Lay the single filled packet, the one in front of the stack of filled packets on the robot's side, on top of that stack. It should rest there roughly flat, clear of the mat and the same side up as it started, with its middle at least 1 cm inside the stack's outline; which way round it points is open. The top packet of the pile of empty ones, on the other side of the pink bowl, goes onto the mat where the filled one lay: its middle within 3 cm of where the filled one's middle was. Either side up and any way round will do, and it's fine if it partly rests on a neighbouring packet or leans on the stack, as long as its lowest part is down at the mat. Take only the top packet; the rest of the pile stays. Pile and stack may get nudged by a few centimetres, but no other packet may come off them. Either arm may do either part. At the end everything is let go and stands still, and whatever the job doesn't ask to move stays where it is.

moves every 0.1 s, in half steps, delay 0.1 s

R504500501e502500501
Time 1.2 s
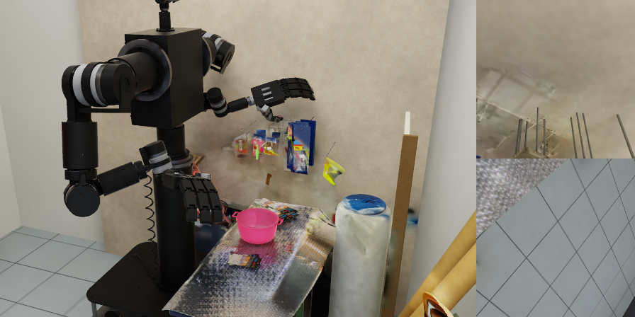C520 R472671577588535467465499406117e371664611 L556644802574561472439542432122e411640805

R516502509499494502500e506502502
R534504519496488505500e510502504
R550506528495484506500e517504507
R565510541495480506500e522506511
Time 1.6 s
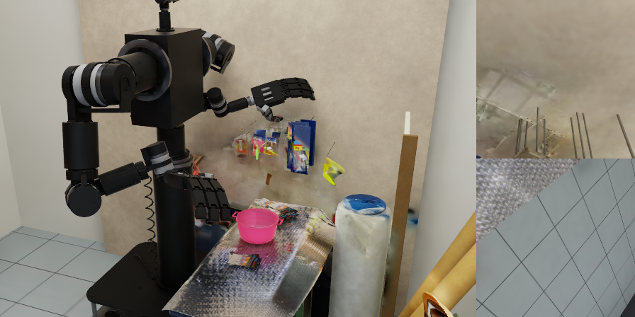C520 R478672580589537472471496404117e372665611 L556644802574561472439542432122e411640805

R577512552493474508500e526506512
R588514564492470509500e528506514
R594520577492466509500e534506516
R599522590491462511500e535506518
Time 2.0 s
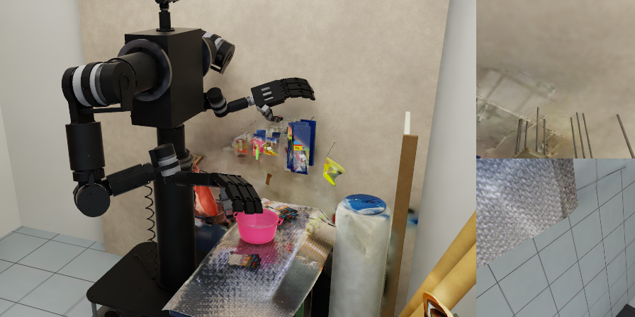C520 R496675593590541489493490401117e378666614 L556644802574561472439542432122e411640805

R602524602489460512500e541506520
R601530618492456512500e543504521
R596532630492454512500e544502520
R590534640489452512500e545502521
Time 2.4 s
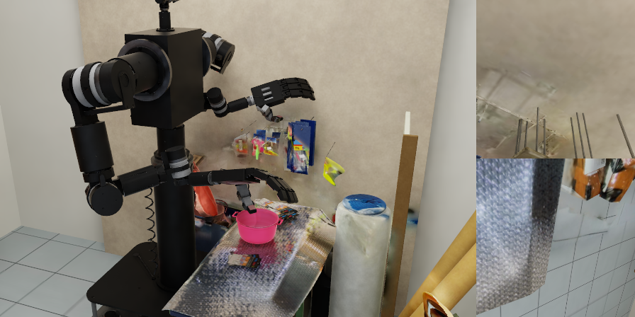C520 R518681618585550516527484405117e387667619 L556644802574561472439542432122e411640805

R581536648489448512500e546500524
R568538656491448511500e546498524
R553540658491448511500e548496524
R539540662489448512500e548494524
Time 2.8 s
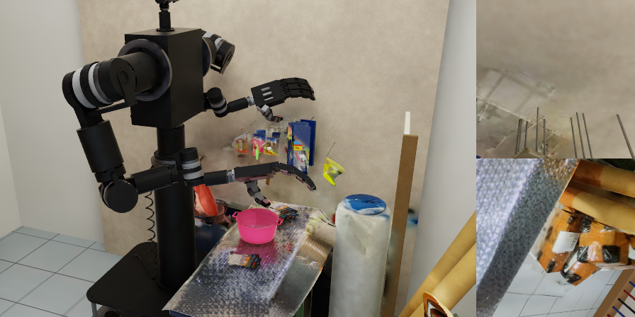C520 R535690652568559543564481425117e397667624 L556644802574561472439542432122e411640805

R525540660492448512500e548494524
R509538657494448510500e546492524
R494536646491450511500e543490524
R482536639491450511500e541490523
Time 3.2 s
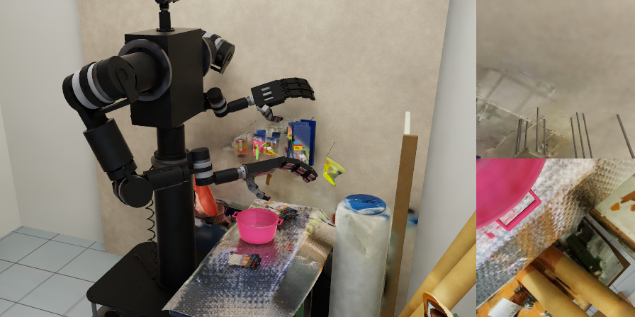C520 R538699688540568561590484459117e407665629 L556644802574561472439542432122e411640805

R473530628498454511500e542490516
R465528613493456508500e543490508
R461524599492458503500e535488515
R456524587496462507500e530488518
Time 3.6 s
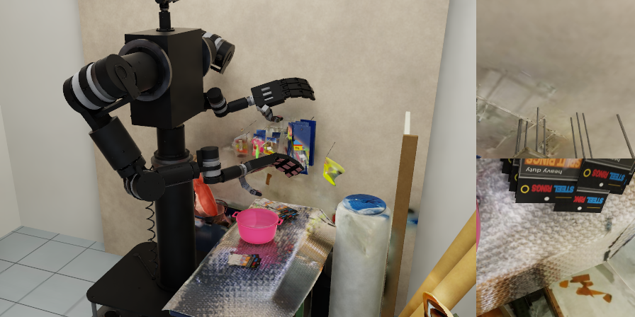C520 R531707715511573567599490494117e416663634 L556644802574561472439542432122e411640805

R455520572496466507500e527490515
R459516559496470507500e524490513
R462512546496476505500e519492511
R470508535497482503500e513494509
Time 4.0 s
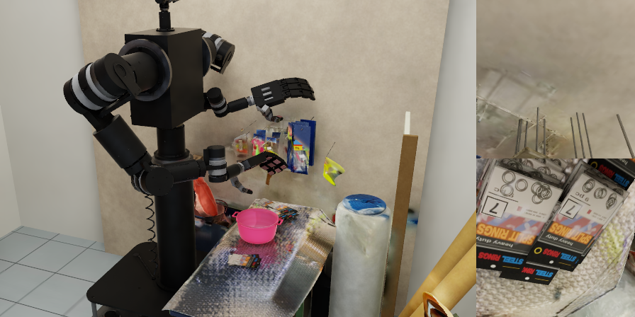C520 R521711731490575565598496520117e421661637 L556644802574561472439542432122e411640805

R479508524497486503500e510494506
R489504512499492502500e507496504
R497500503e502500501
hold
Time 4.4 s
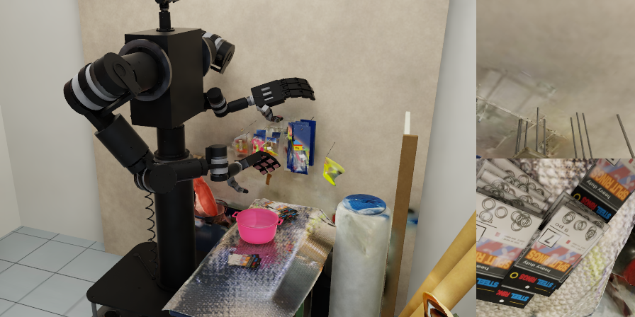C520 R517712735483576563596498529117e423660638 L556644802574561472439542432122e411640805

hold
hold
hold
R508510497497500497465
R517520493494500495465
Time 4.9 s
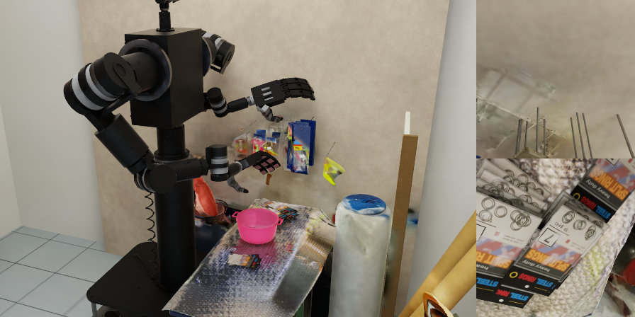C520 R517712735483576563596497529099e424660639 L556644802574561472439542432122e411640805

R528534490490498494500
R536544489487498491500
R529546491490500494500
R517548496
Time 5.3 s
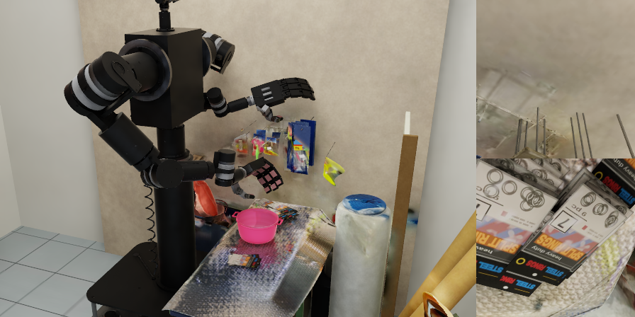C520 R524722733488582555595494530083e430656641 L556644802574561472439542432122e411640805

R510536498
R504524498
R503512500
hold
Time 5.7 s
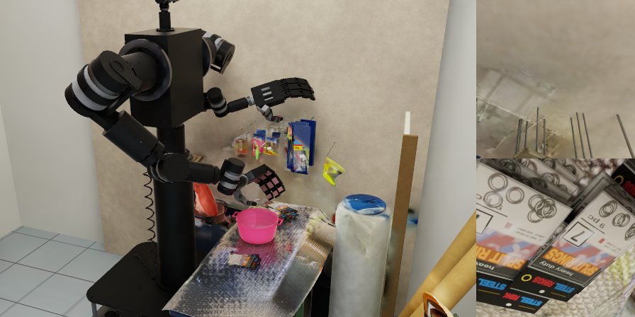C520 R526728732488582555595494530083e434653645 L556644802574561472439542432122e411640805

hold
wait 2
R500502500
R500504500
R500504500
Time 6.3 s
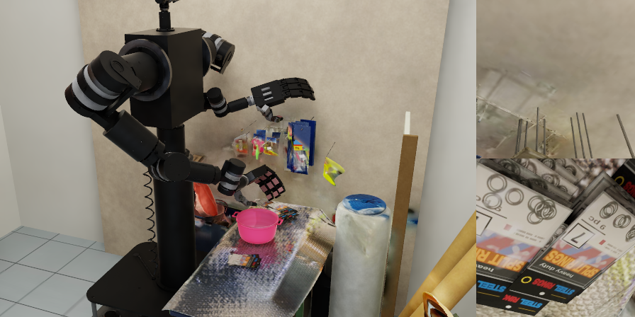C520 R526728733488582555595494530083e435653645 L556644802574561472439542432122e411640805

hold
R500502500
R500504500
R500506500
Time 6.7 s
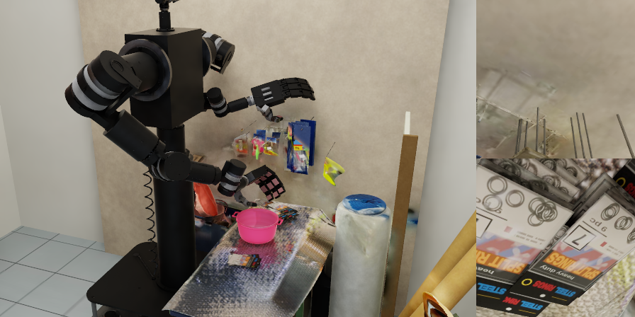C520 R526729733488582555595494530083e435652645 L556644802574561472439542432122e411640805

hold
R500502500
R500504500
R500506500
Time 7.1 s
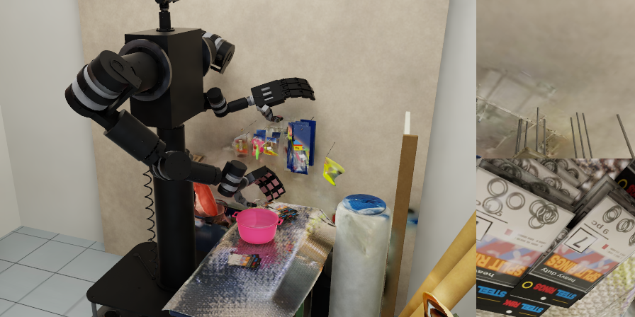C520 R526729732488582555595494530083e436652646 L556644802574561472439542432122e411640805

Re505502491
R500502500e505502491
R498506499
R500506500
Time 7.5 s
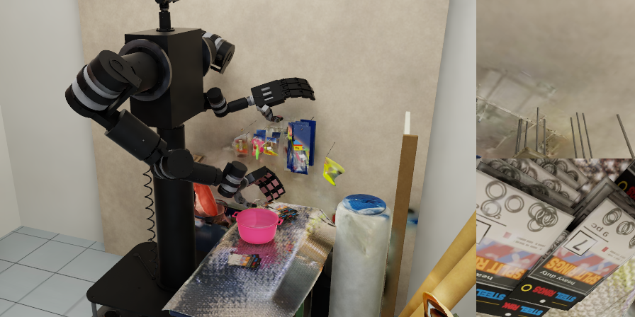C520 R525730733488582555595494530083e437651645 L556644802574561472439542432122e411640805

hold
hold
hold
hold
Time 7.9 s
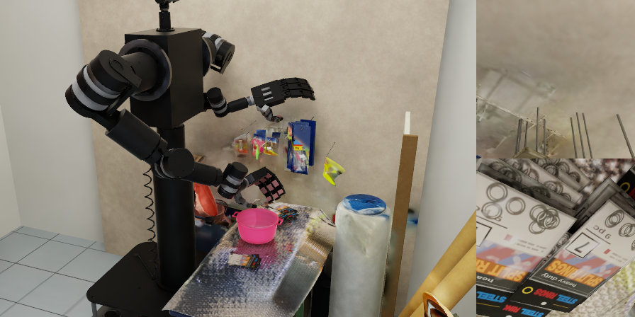C520 R526731733488582555595494530083e437651646 L556644802574561472439542432122e411640805

hold
R500504500
R500506500
R488504505
R476504509
R470502511
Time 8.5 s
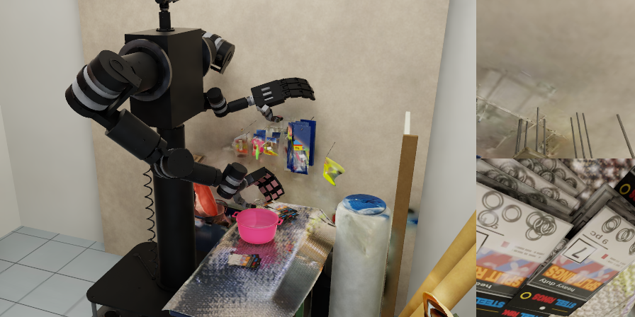C520 R523731734488582556595494530083e435652646 L556644802574561472439542432122e411640805

R465502512
R466502515
R465504512
R468504506
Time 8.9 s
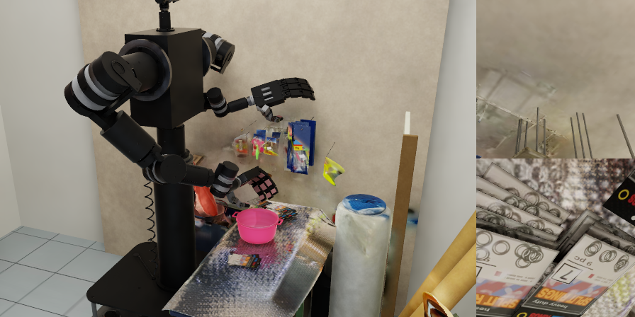C520 R516731737488582556595494530083e428656644 L556644802574561472439542432122e411640805

R469502502
R475502486
R481502467
R485502460
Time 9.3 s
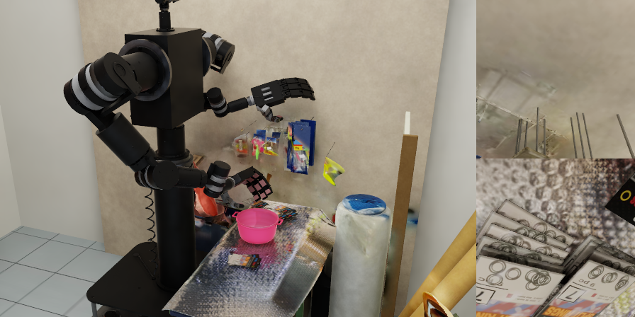C520 R511732735488582556595494530083e423659641 L556644802574561472439542432122e411640805

R485502460
R484502457
R483502456
R486502464
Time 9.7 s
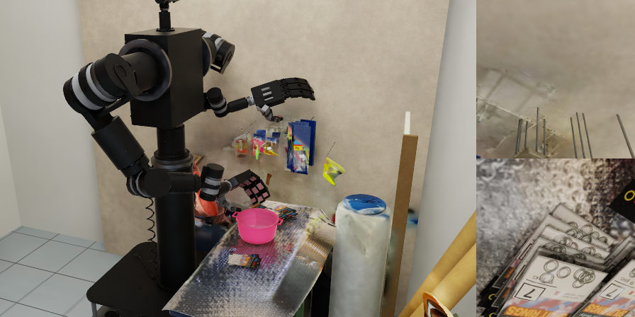C520 R507732725488582556595494530083e417663632 L556644802574561472439542432122e411640805

R490502472
R495488485e480504496
R498476496e483504501
R500474506500498497509
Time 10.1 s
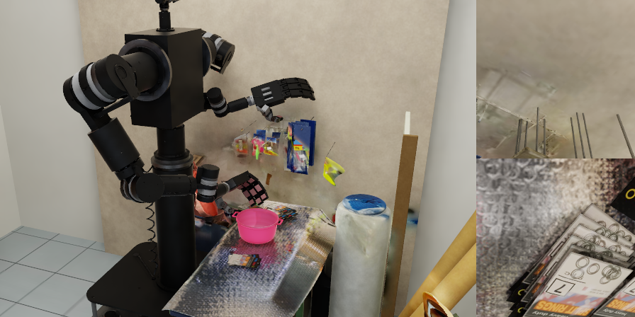C520 R506730721487582555595494530083e413665628 L556644802574561472439542432122e411640805

R502478510498494493509
R502488525493484486500
R501498538490476481500
R503502548489472477500
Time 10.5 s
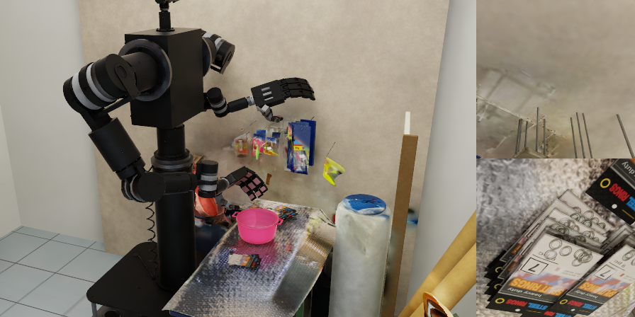C520 R506727725490585551591488539091e415664629 L556644802574561472439542432122e411640805

R504502554488468471500e541480541
R502502552490468475500e537478546
R503502548492474479500
R504500532492482485500
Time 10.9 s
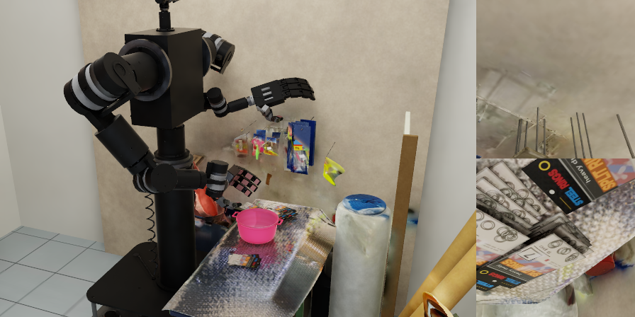C520 R507727736497591542576475560091e423660636 L556644802574561472439542432122e411640805

R500500518495490493500
R501498508498496496500
hold
hold
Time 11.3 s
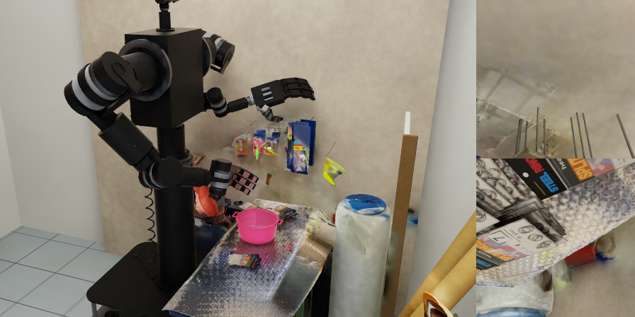C520 R507727739499592539570473566091e427658639 L556644802574561472439542432122e411640805

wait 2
R503506500497496495500
R504512498495494488500
R504514498493494486500
R503518500492494488500
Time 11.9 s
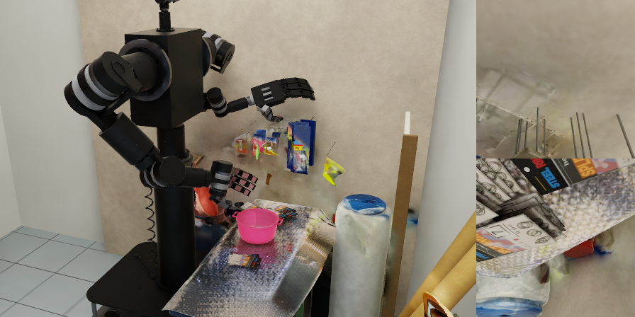C520 R508729739504593536566470569091e428657641 L556644802574561472439542432122e411640805

R503520500495498493500e505488528
R502522501e506486532
R503514505
R508506507
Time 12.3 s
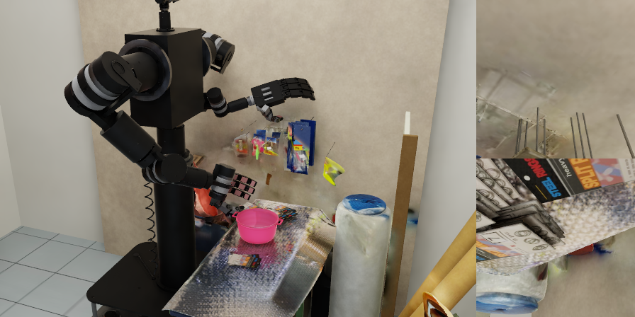C520 R508733739508594534563469571091e430655645 L556644802574561472439542432122e411640805

R505502504498500499469
R502500501498500499469
hold
hold
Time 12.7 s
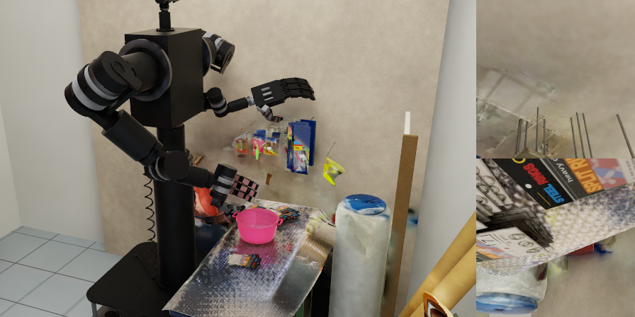C520 R509734740508594533563469571060e431654647 L556644802574561472439542432122e411640805

hold
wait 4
R499490502
R497482503502500501500
R499456502
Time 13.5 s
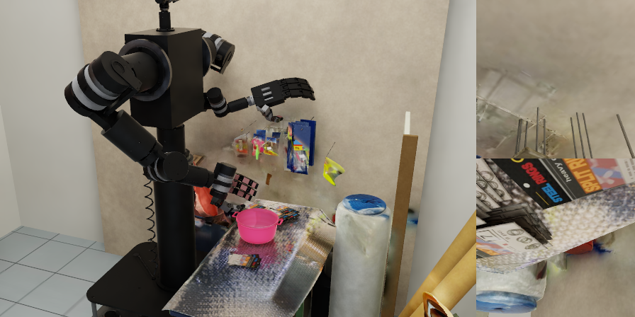C520 R509732741508594534563469571060e429655645 L556644802574561472439542432122e411640805

R500432500
R498446499
R500466500
R500484500
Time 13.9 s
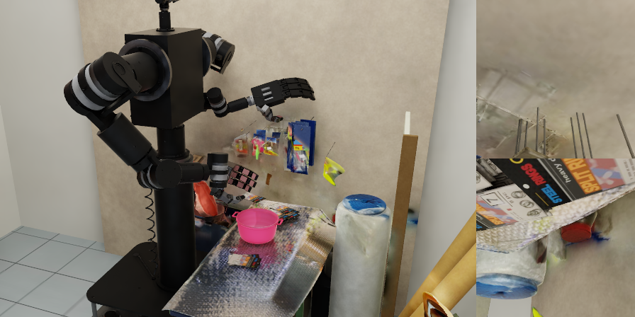C520 R509721741507594534564469571060e426659640 L556644802574561472439542432122e411640805

hold
hold
hold
R511498488502504501500
R521496479505508504500
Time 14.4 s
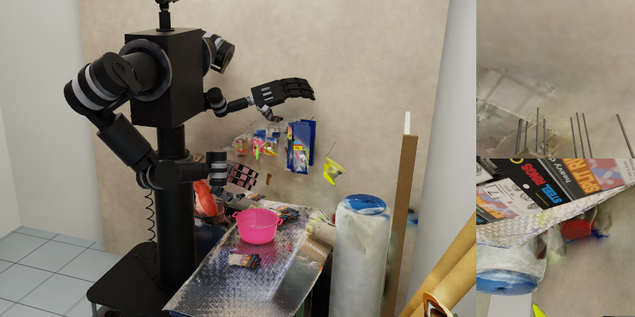C520 R509720740508594534564469570060e425659639 L556644802574561472439542432122e411640805

R543490458508518507500
R563484438511526509500
R570494429511522509500
R574504424509520508500
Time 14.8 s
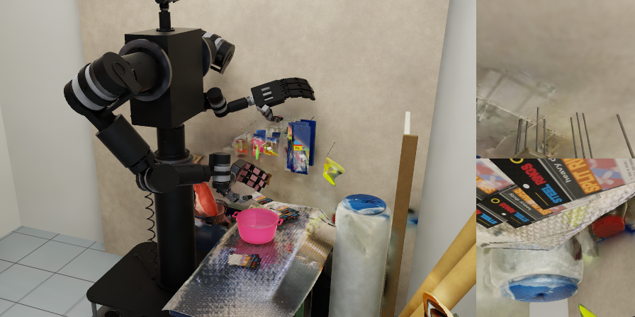C520 R521718728507591540576469557060e426659635 L556644802574561472439542432122e411640805

R563508438508516507500
R547508453505512504500
R532514470502508504500
R517520483
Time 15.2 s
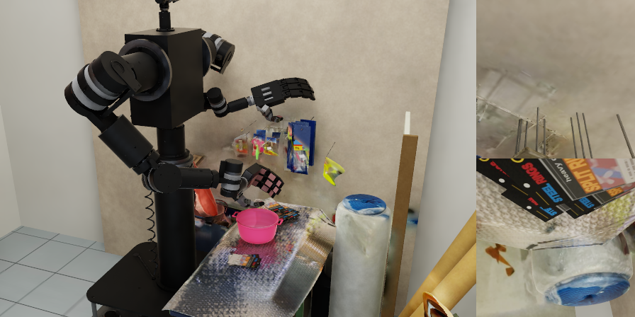C520 R532720717508590542582470548060e432658633 L556644802574561472439542432122e411640805

R508520494
R501520498
R500512500502500501530
R500502500500500500530
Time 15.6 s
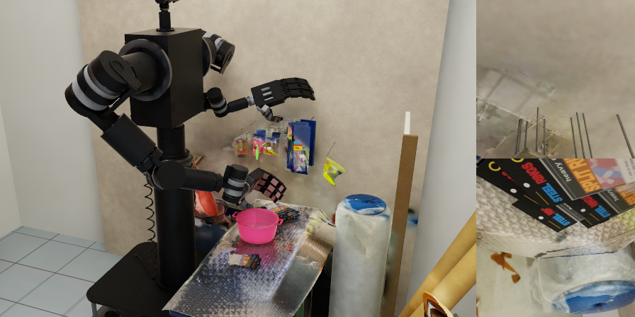C520 R533724716508590542583470548070e434656634 L556644802574561472439542432122e411640805

R500498500500502500507
hold
hold
hold
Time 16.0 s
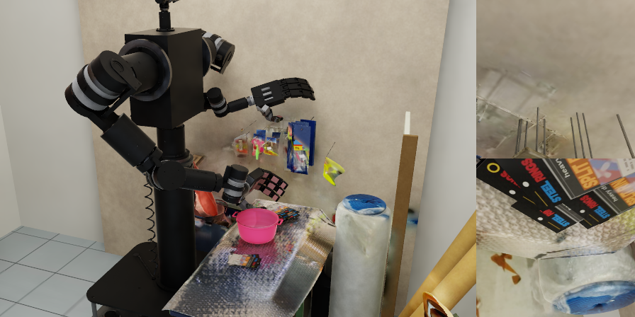C520 R533724716508590543583470547088e433656634 L556644802574561472439542432122e411640805

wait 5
R500486497503504500500
R498472493504508501500
R492452485509516502500
R490434481511524502500
R484450470513524503522
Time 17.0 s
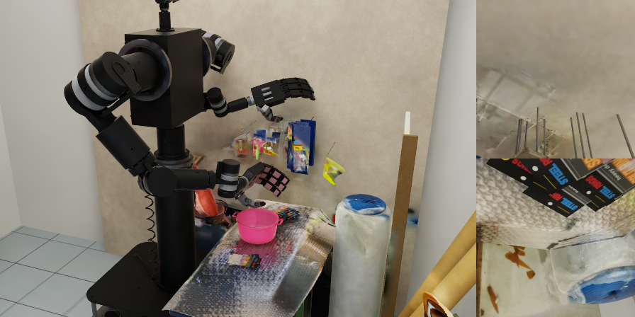C520 R532715714511588547588470537088e425660631 L556644802574561472439542432122e411640805

R480464459513524503522
R473478439514530505505
R467486426516532506500e411518480
R462492416519536509500e407512485
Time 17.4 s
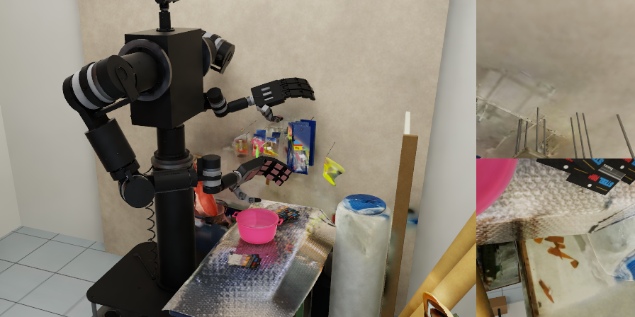C520 R528707703519583553594470514108e408665629 L556644802574561472439542432122e411640805

R461492410520538507500
R460494409520538507500
R459494411519538509500
R459502411519540509500
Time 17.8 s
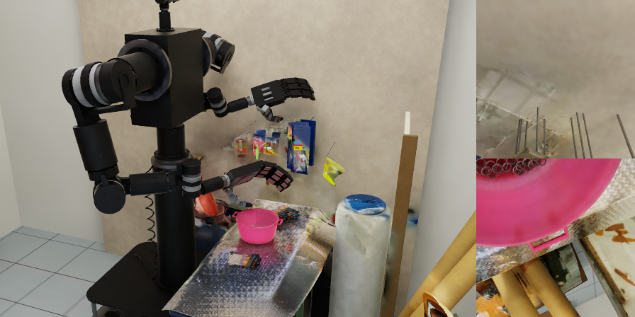C520 R519705680532575558595477477108e386665629 L556644802574561472439542432122e411640805

R459508411520540507500
R459520411522538508500
R460528412522536508500
R460536415522536508500
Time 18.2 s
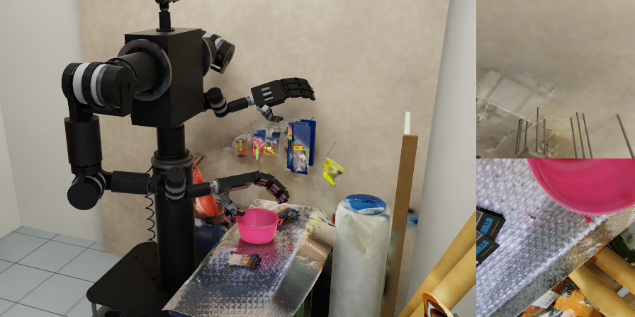C520 R512707662545569557586485451108e373662635 L556644802574561472439542432122e411640805

R462540413519536509500
R460542415520536507500
R462544416520536507500
R467540426517532507500
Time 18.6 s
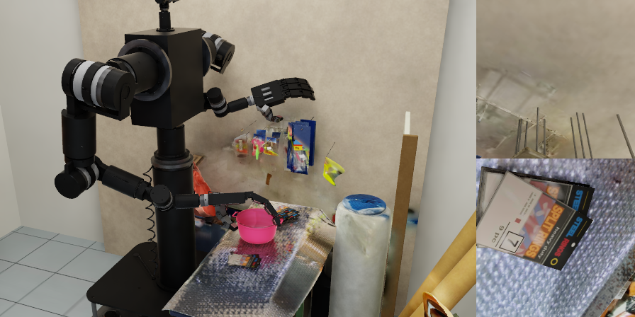C520 R503717640558562553567501425108e367656648 L556644802574561472439542432122e411640805

R475530438513526506500
R482520460510518504500
R489512477504510501500
R495506490
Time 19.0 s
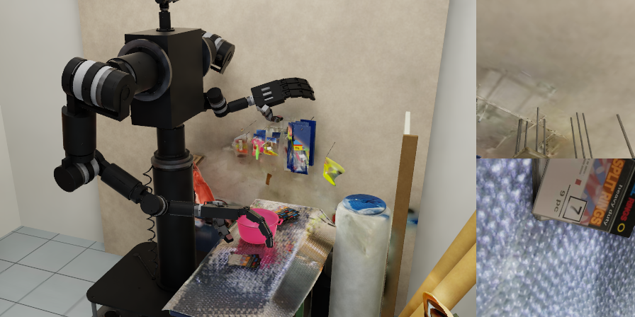C520 R498722631563561548555508417108e367653653 L556644802574561472439542432122e411640805

hold
hold
hold
R495500488497500503500
R491498476492498506500
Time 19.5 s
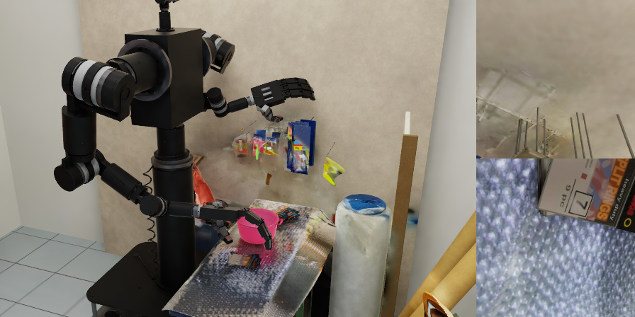C520 R498722630563561548555509417108e366654651 L556644802574561472439542432122e411640805

R486496458486498509500
R479496445484496512500
R483502456485496511500
R488506468488498505500
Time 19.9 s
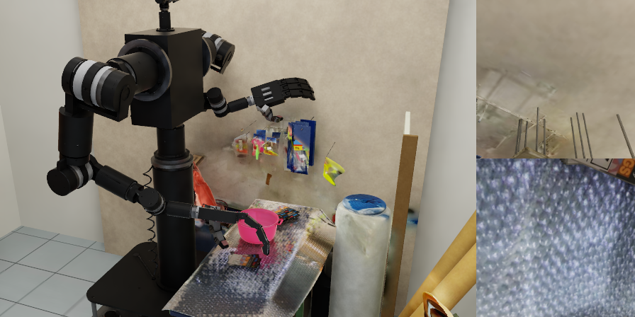C520 R494722621557570543556505417108e363655645 L556644802574561472439542432122e411640805

R493522483495498503500
R497540492
R500536497
R500528500
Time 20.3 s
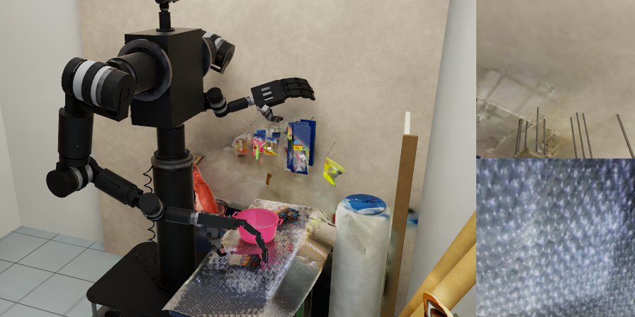C520 R493728618555573540557503418108e364656643 L556644802574561472439542432122e411640805

R503522500
R503518500
R507510498
R510504495
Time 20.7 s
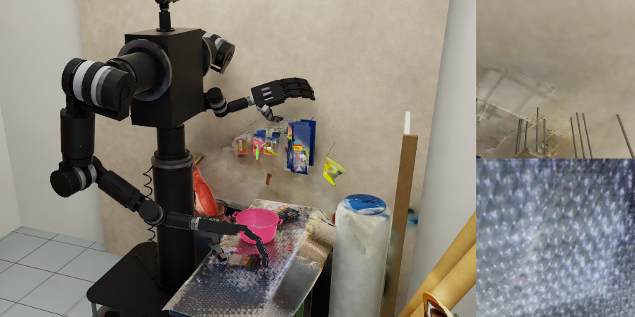C520 R494732617555573541557503418108e367657645 L556644802574561472439542432122e411640805

R505502497500500500477
R502500501500500500477
hold
hold
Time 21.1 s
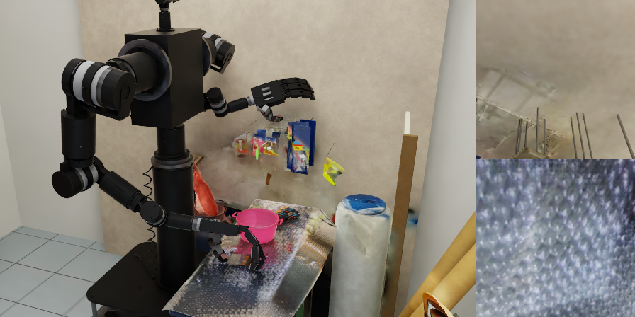C520 R495732617555573541557503418085e368657644 L556644802574561472439542432122e411640805

hold
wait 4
R498490499
R498478499497500500500
R500464500
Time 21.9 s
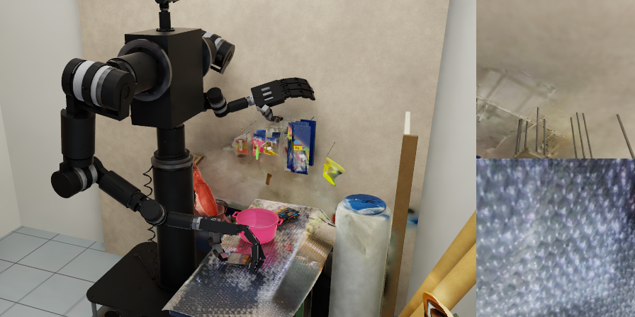C520 R495731617555573540556503418085e367657644 L556644802574561472439542432122e411640805

R500454503
R500464500
R500478500
R500490500
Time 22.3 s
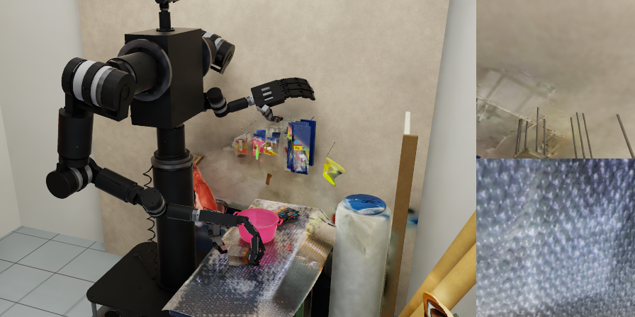C520 R494723617555573540556502417085e363657642 L556644802574561472439542432122e411640805

hold
hold
hold
R504492514500498497500
R508486528498496496500
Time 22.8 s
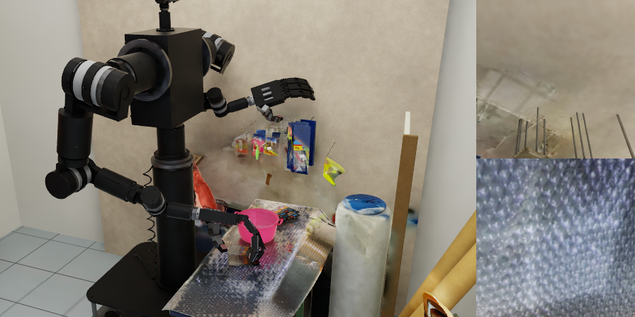C520 R495722618555573540557502418085e362656642 L556644802574561472439542432122e411640805

R516470554497494492500
R522454578495490488500
R523458592496486489500
R526460600496482489500
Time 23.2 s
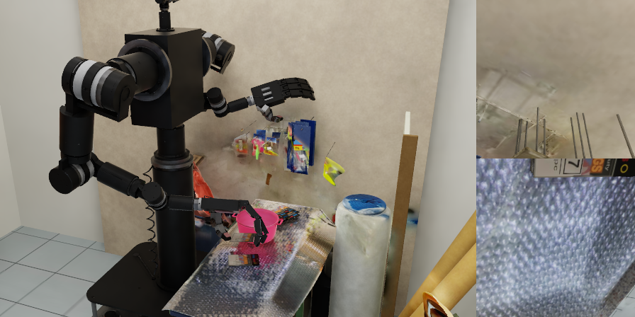C520 R499713634558570542563494423085e363654650 L556644802574561472439542432122e411640805

R527474603497478492500
R525486605497474495500
R527490603495472496500
R527492603494472495500
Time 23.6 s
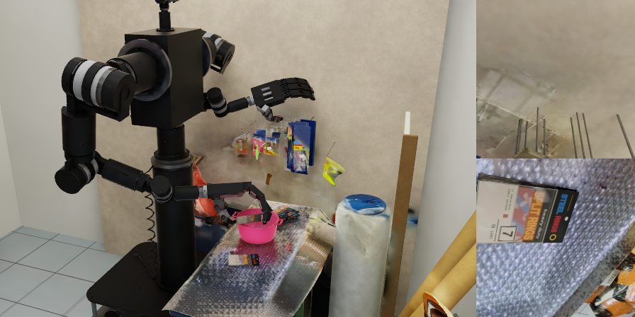C520 R505709657552569550577488437085e366654652 L556644802574561472439542432122e411640805

R527492603494472495500
R525494605495472496500
R527498603494472498500
R528502602493472499500
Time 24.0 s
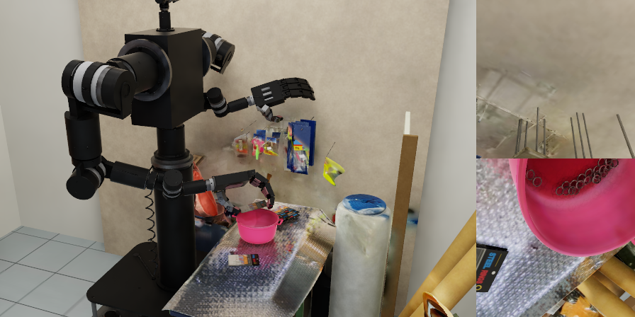C520 R509709677543570557587484453085e372658649 L556644802574561472439542432122e411640805

R531508601493472499500
R529514600493472502500e573524468
R532522597493470505500e586522466
R535528594489468504500
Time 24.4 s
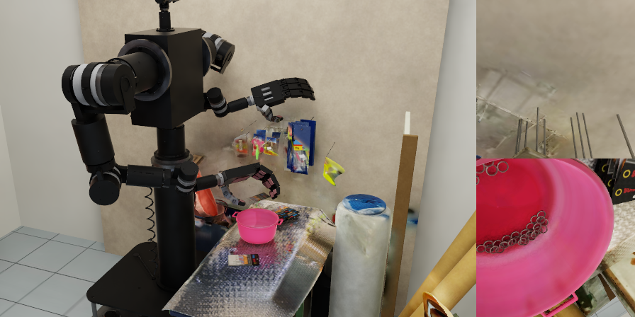C520 R515712700529573562595485474085e386662645 L556644802574561472439542432122e411640805

R535528594488470505500
R532528594489472506500
R531524586490474505500
R529520582493474505500e600476513
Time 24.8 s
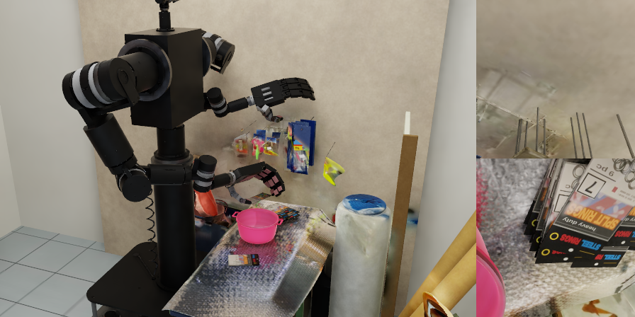C520 R522719720511579560599488497085e406661645 L556644802574561472439542432122e411640805

R521520558495482503500e580478509
R517518539496488502500
R509530524499494502500
R505538510
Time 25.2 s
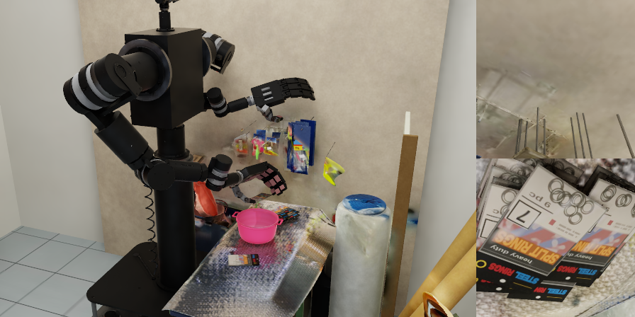C520 R526726732502582557599490510085e423656649 L556644802574561472439542432122e411640805

R502534501
R503522497
R505514494
R508508491
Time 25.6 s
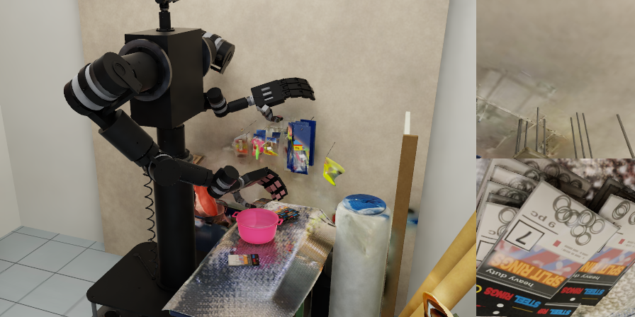C520 R526731732502582558599491510085e428653652 L556644802574561472439542432122e411640805

R507502495500498500524
R503500500500498500524
R500500500500500500507
hold
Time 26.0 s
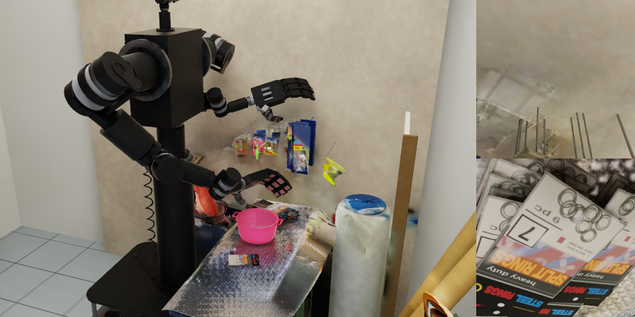C520 R527732731501581558599491511109e430652651 L556644802574561472439542432122e411640805

hold
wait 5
R495494496
R489490491
R484478491
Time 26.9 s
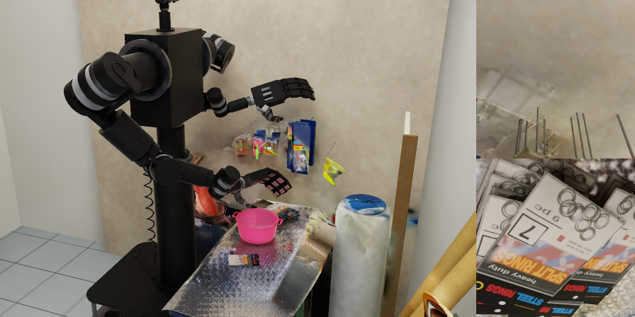C520 R527730731501581558599491511109e428654650 L556644802574561472439542432122e411640805

R481466494500498500500
R474476496497488500474
R469490496494478500474
R471498493494476500500e514512448
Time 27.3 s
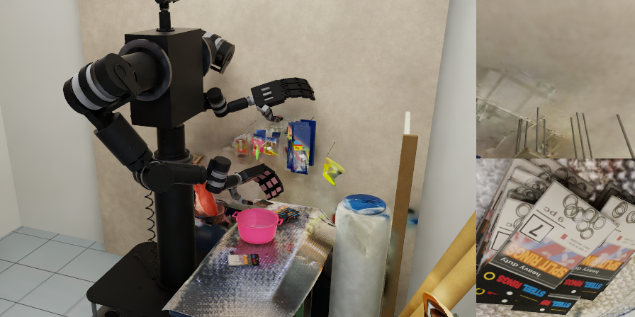C520 R520725730494582558598493519083e422659643 L556644802574561472439542432122e411640805

R474504493496478502500e520508453
R486518495497486500500
R497530497
R497528500
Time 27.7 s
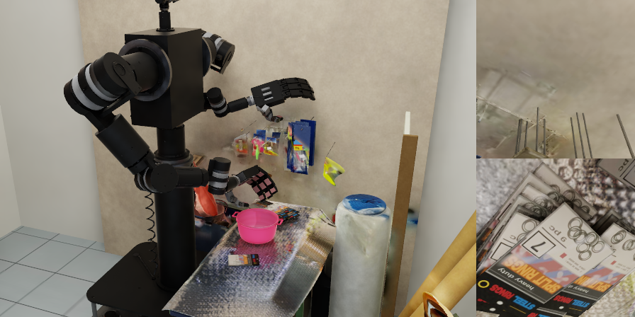C520 R517729729488583555595494530083e424660638 L556644802574561472439542432122e411640805

R499520502
R509510505
R519504509
R526502512
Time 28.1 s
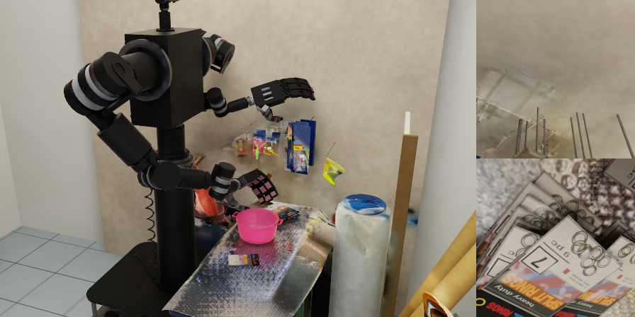C520 R518732730488583555595494530083e427658640 L556644802574561472439542432122e411640805

R531502514
R526500512
R522500511
R510500506
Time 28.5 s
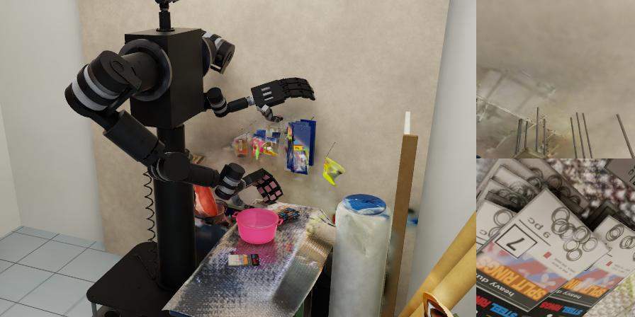C520 R524732733488583555595494530083e435652646 L556644802574561472439542432122e411640805

hold
hold
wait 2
R500488500
R500476500
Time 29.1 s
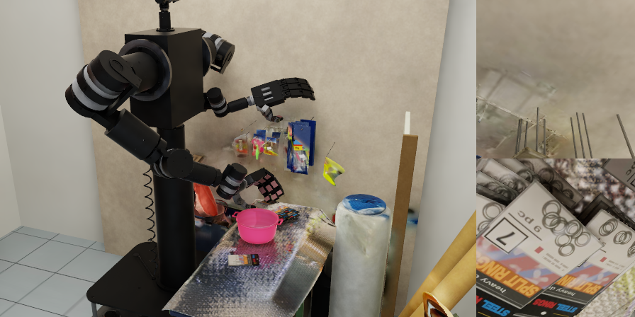C520 R524731733488583555595494530083e436651646 L556644802574561472439542432122e411640805

R497456500501498498500
R494438500
R483436504503494500500
R472438508506490502500
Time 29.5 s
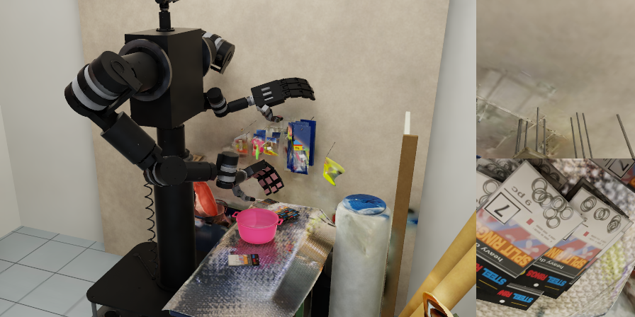C520 R522719734485581557595495532083e431657639 L556644802574561472439542432122e411640805

R473444506507492504500
R476450506506492502500
R483466504504494501500
R490480502
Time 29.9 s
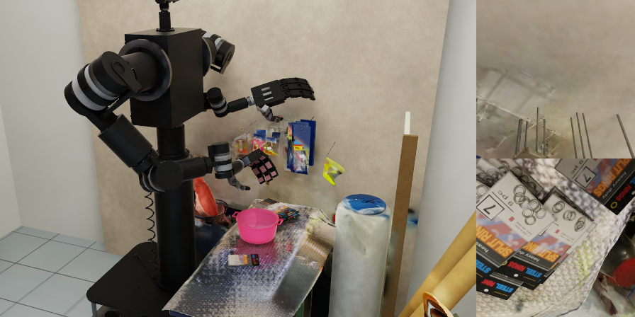C520 R517709735480578559593496537083e428659634 L556644802574561472439542432122e411640805

R494492500
hold
hold
hold
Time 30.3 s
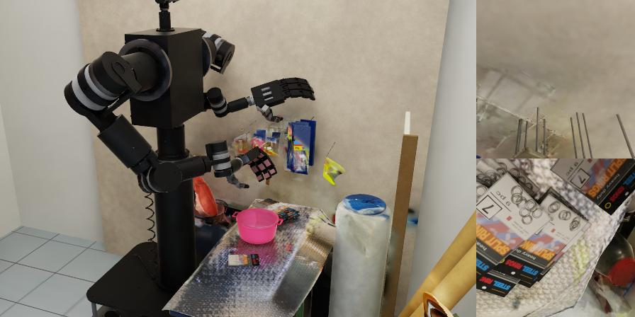C520 R516707735480578560593496537083e427659633 L556644802574561472439542432122e411640805

hold
hold
hold
hold
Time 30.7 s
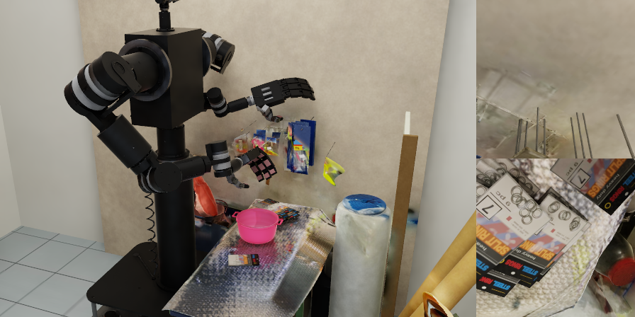C520 R516707735480578560593496537083e427659633 L556644802574561472439542432122e411640805

hold
hold
hold
hold
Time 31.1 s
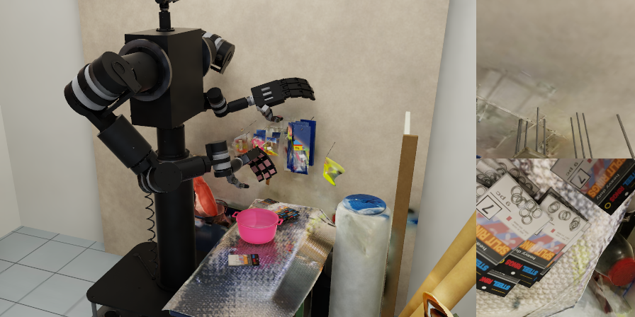C520 R516707735480578560593496537083e427659633 L556644802574561472439542432122e411640805

hold
hold
hold
hold
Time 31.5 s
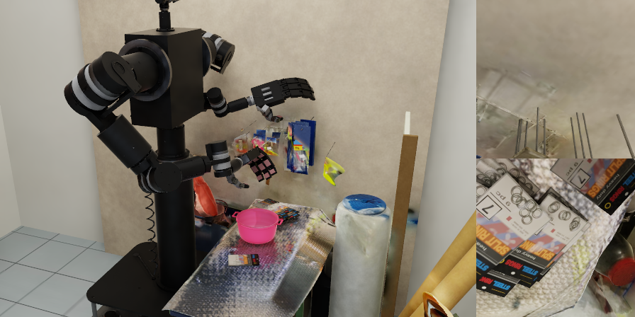C520 R516707735480578560593496537083e427659633 L556644802574561472439542432122e411640805

done
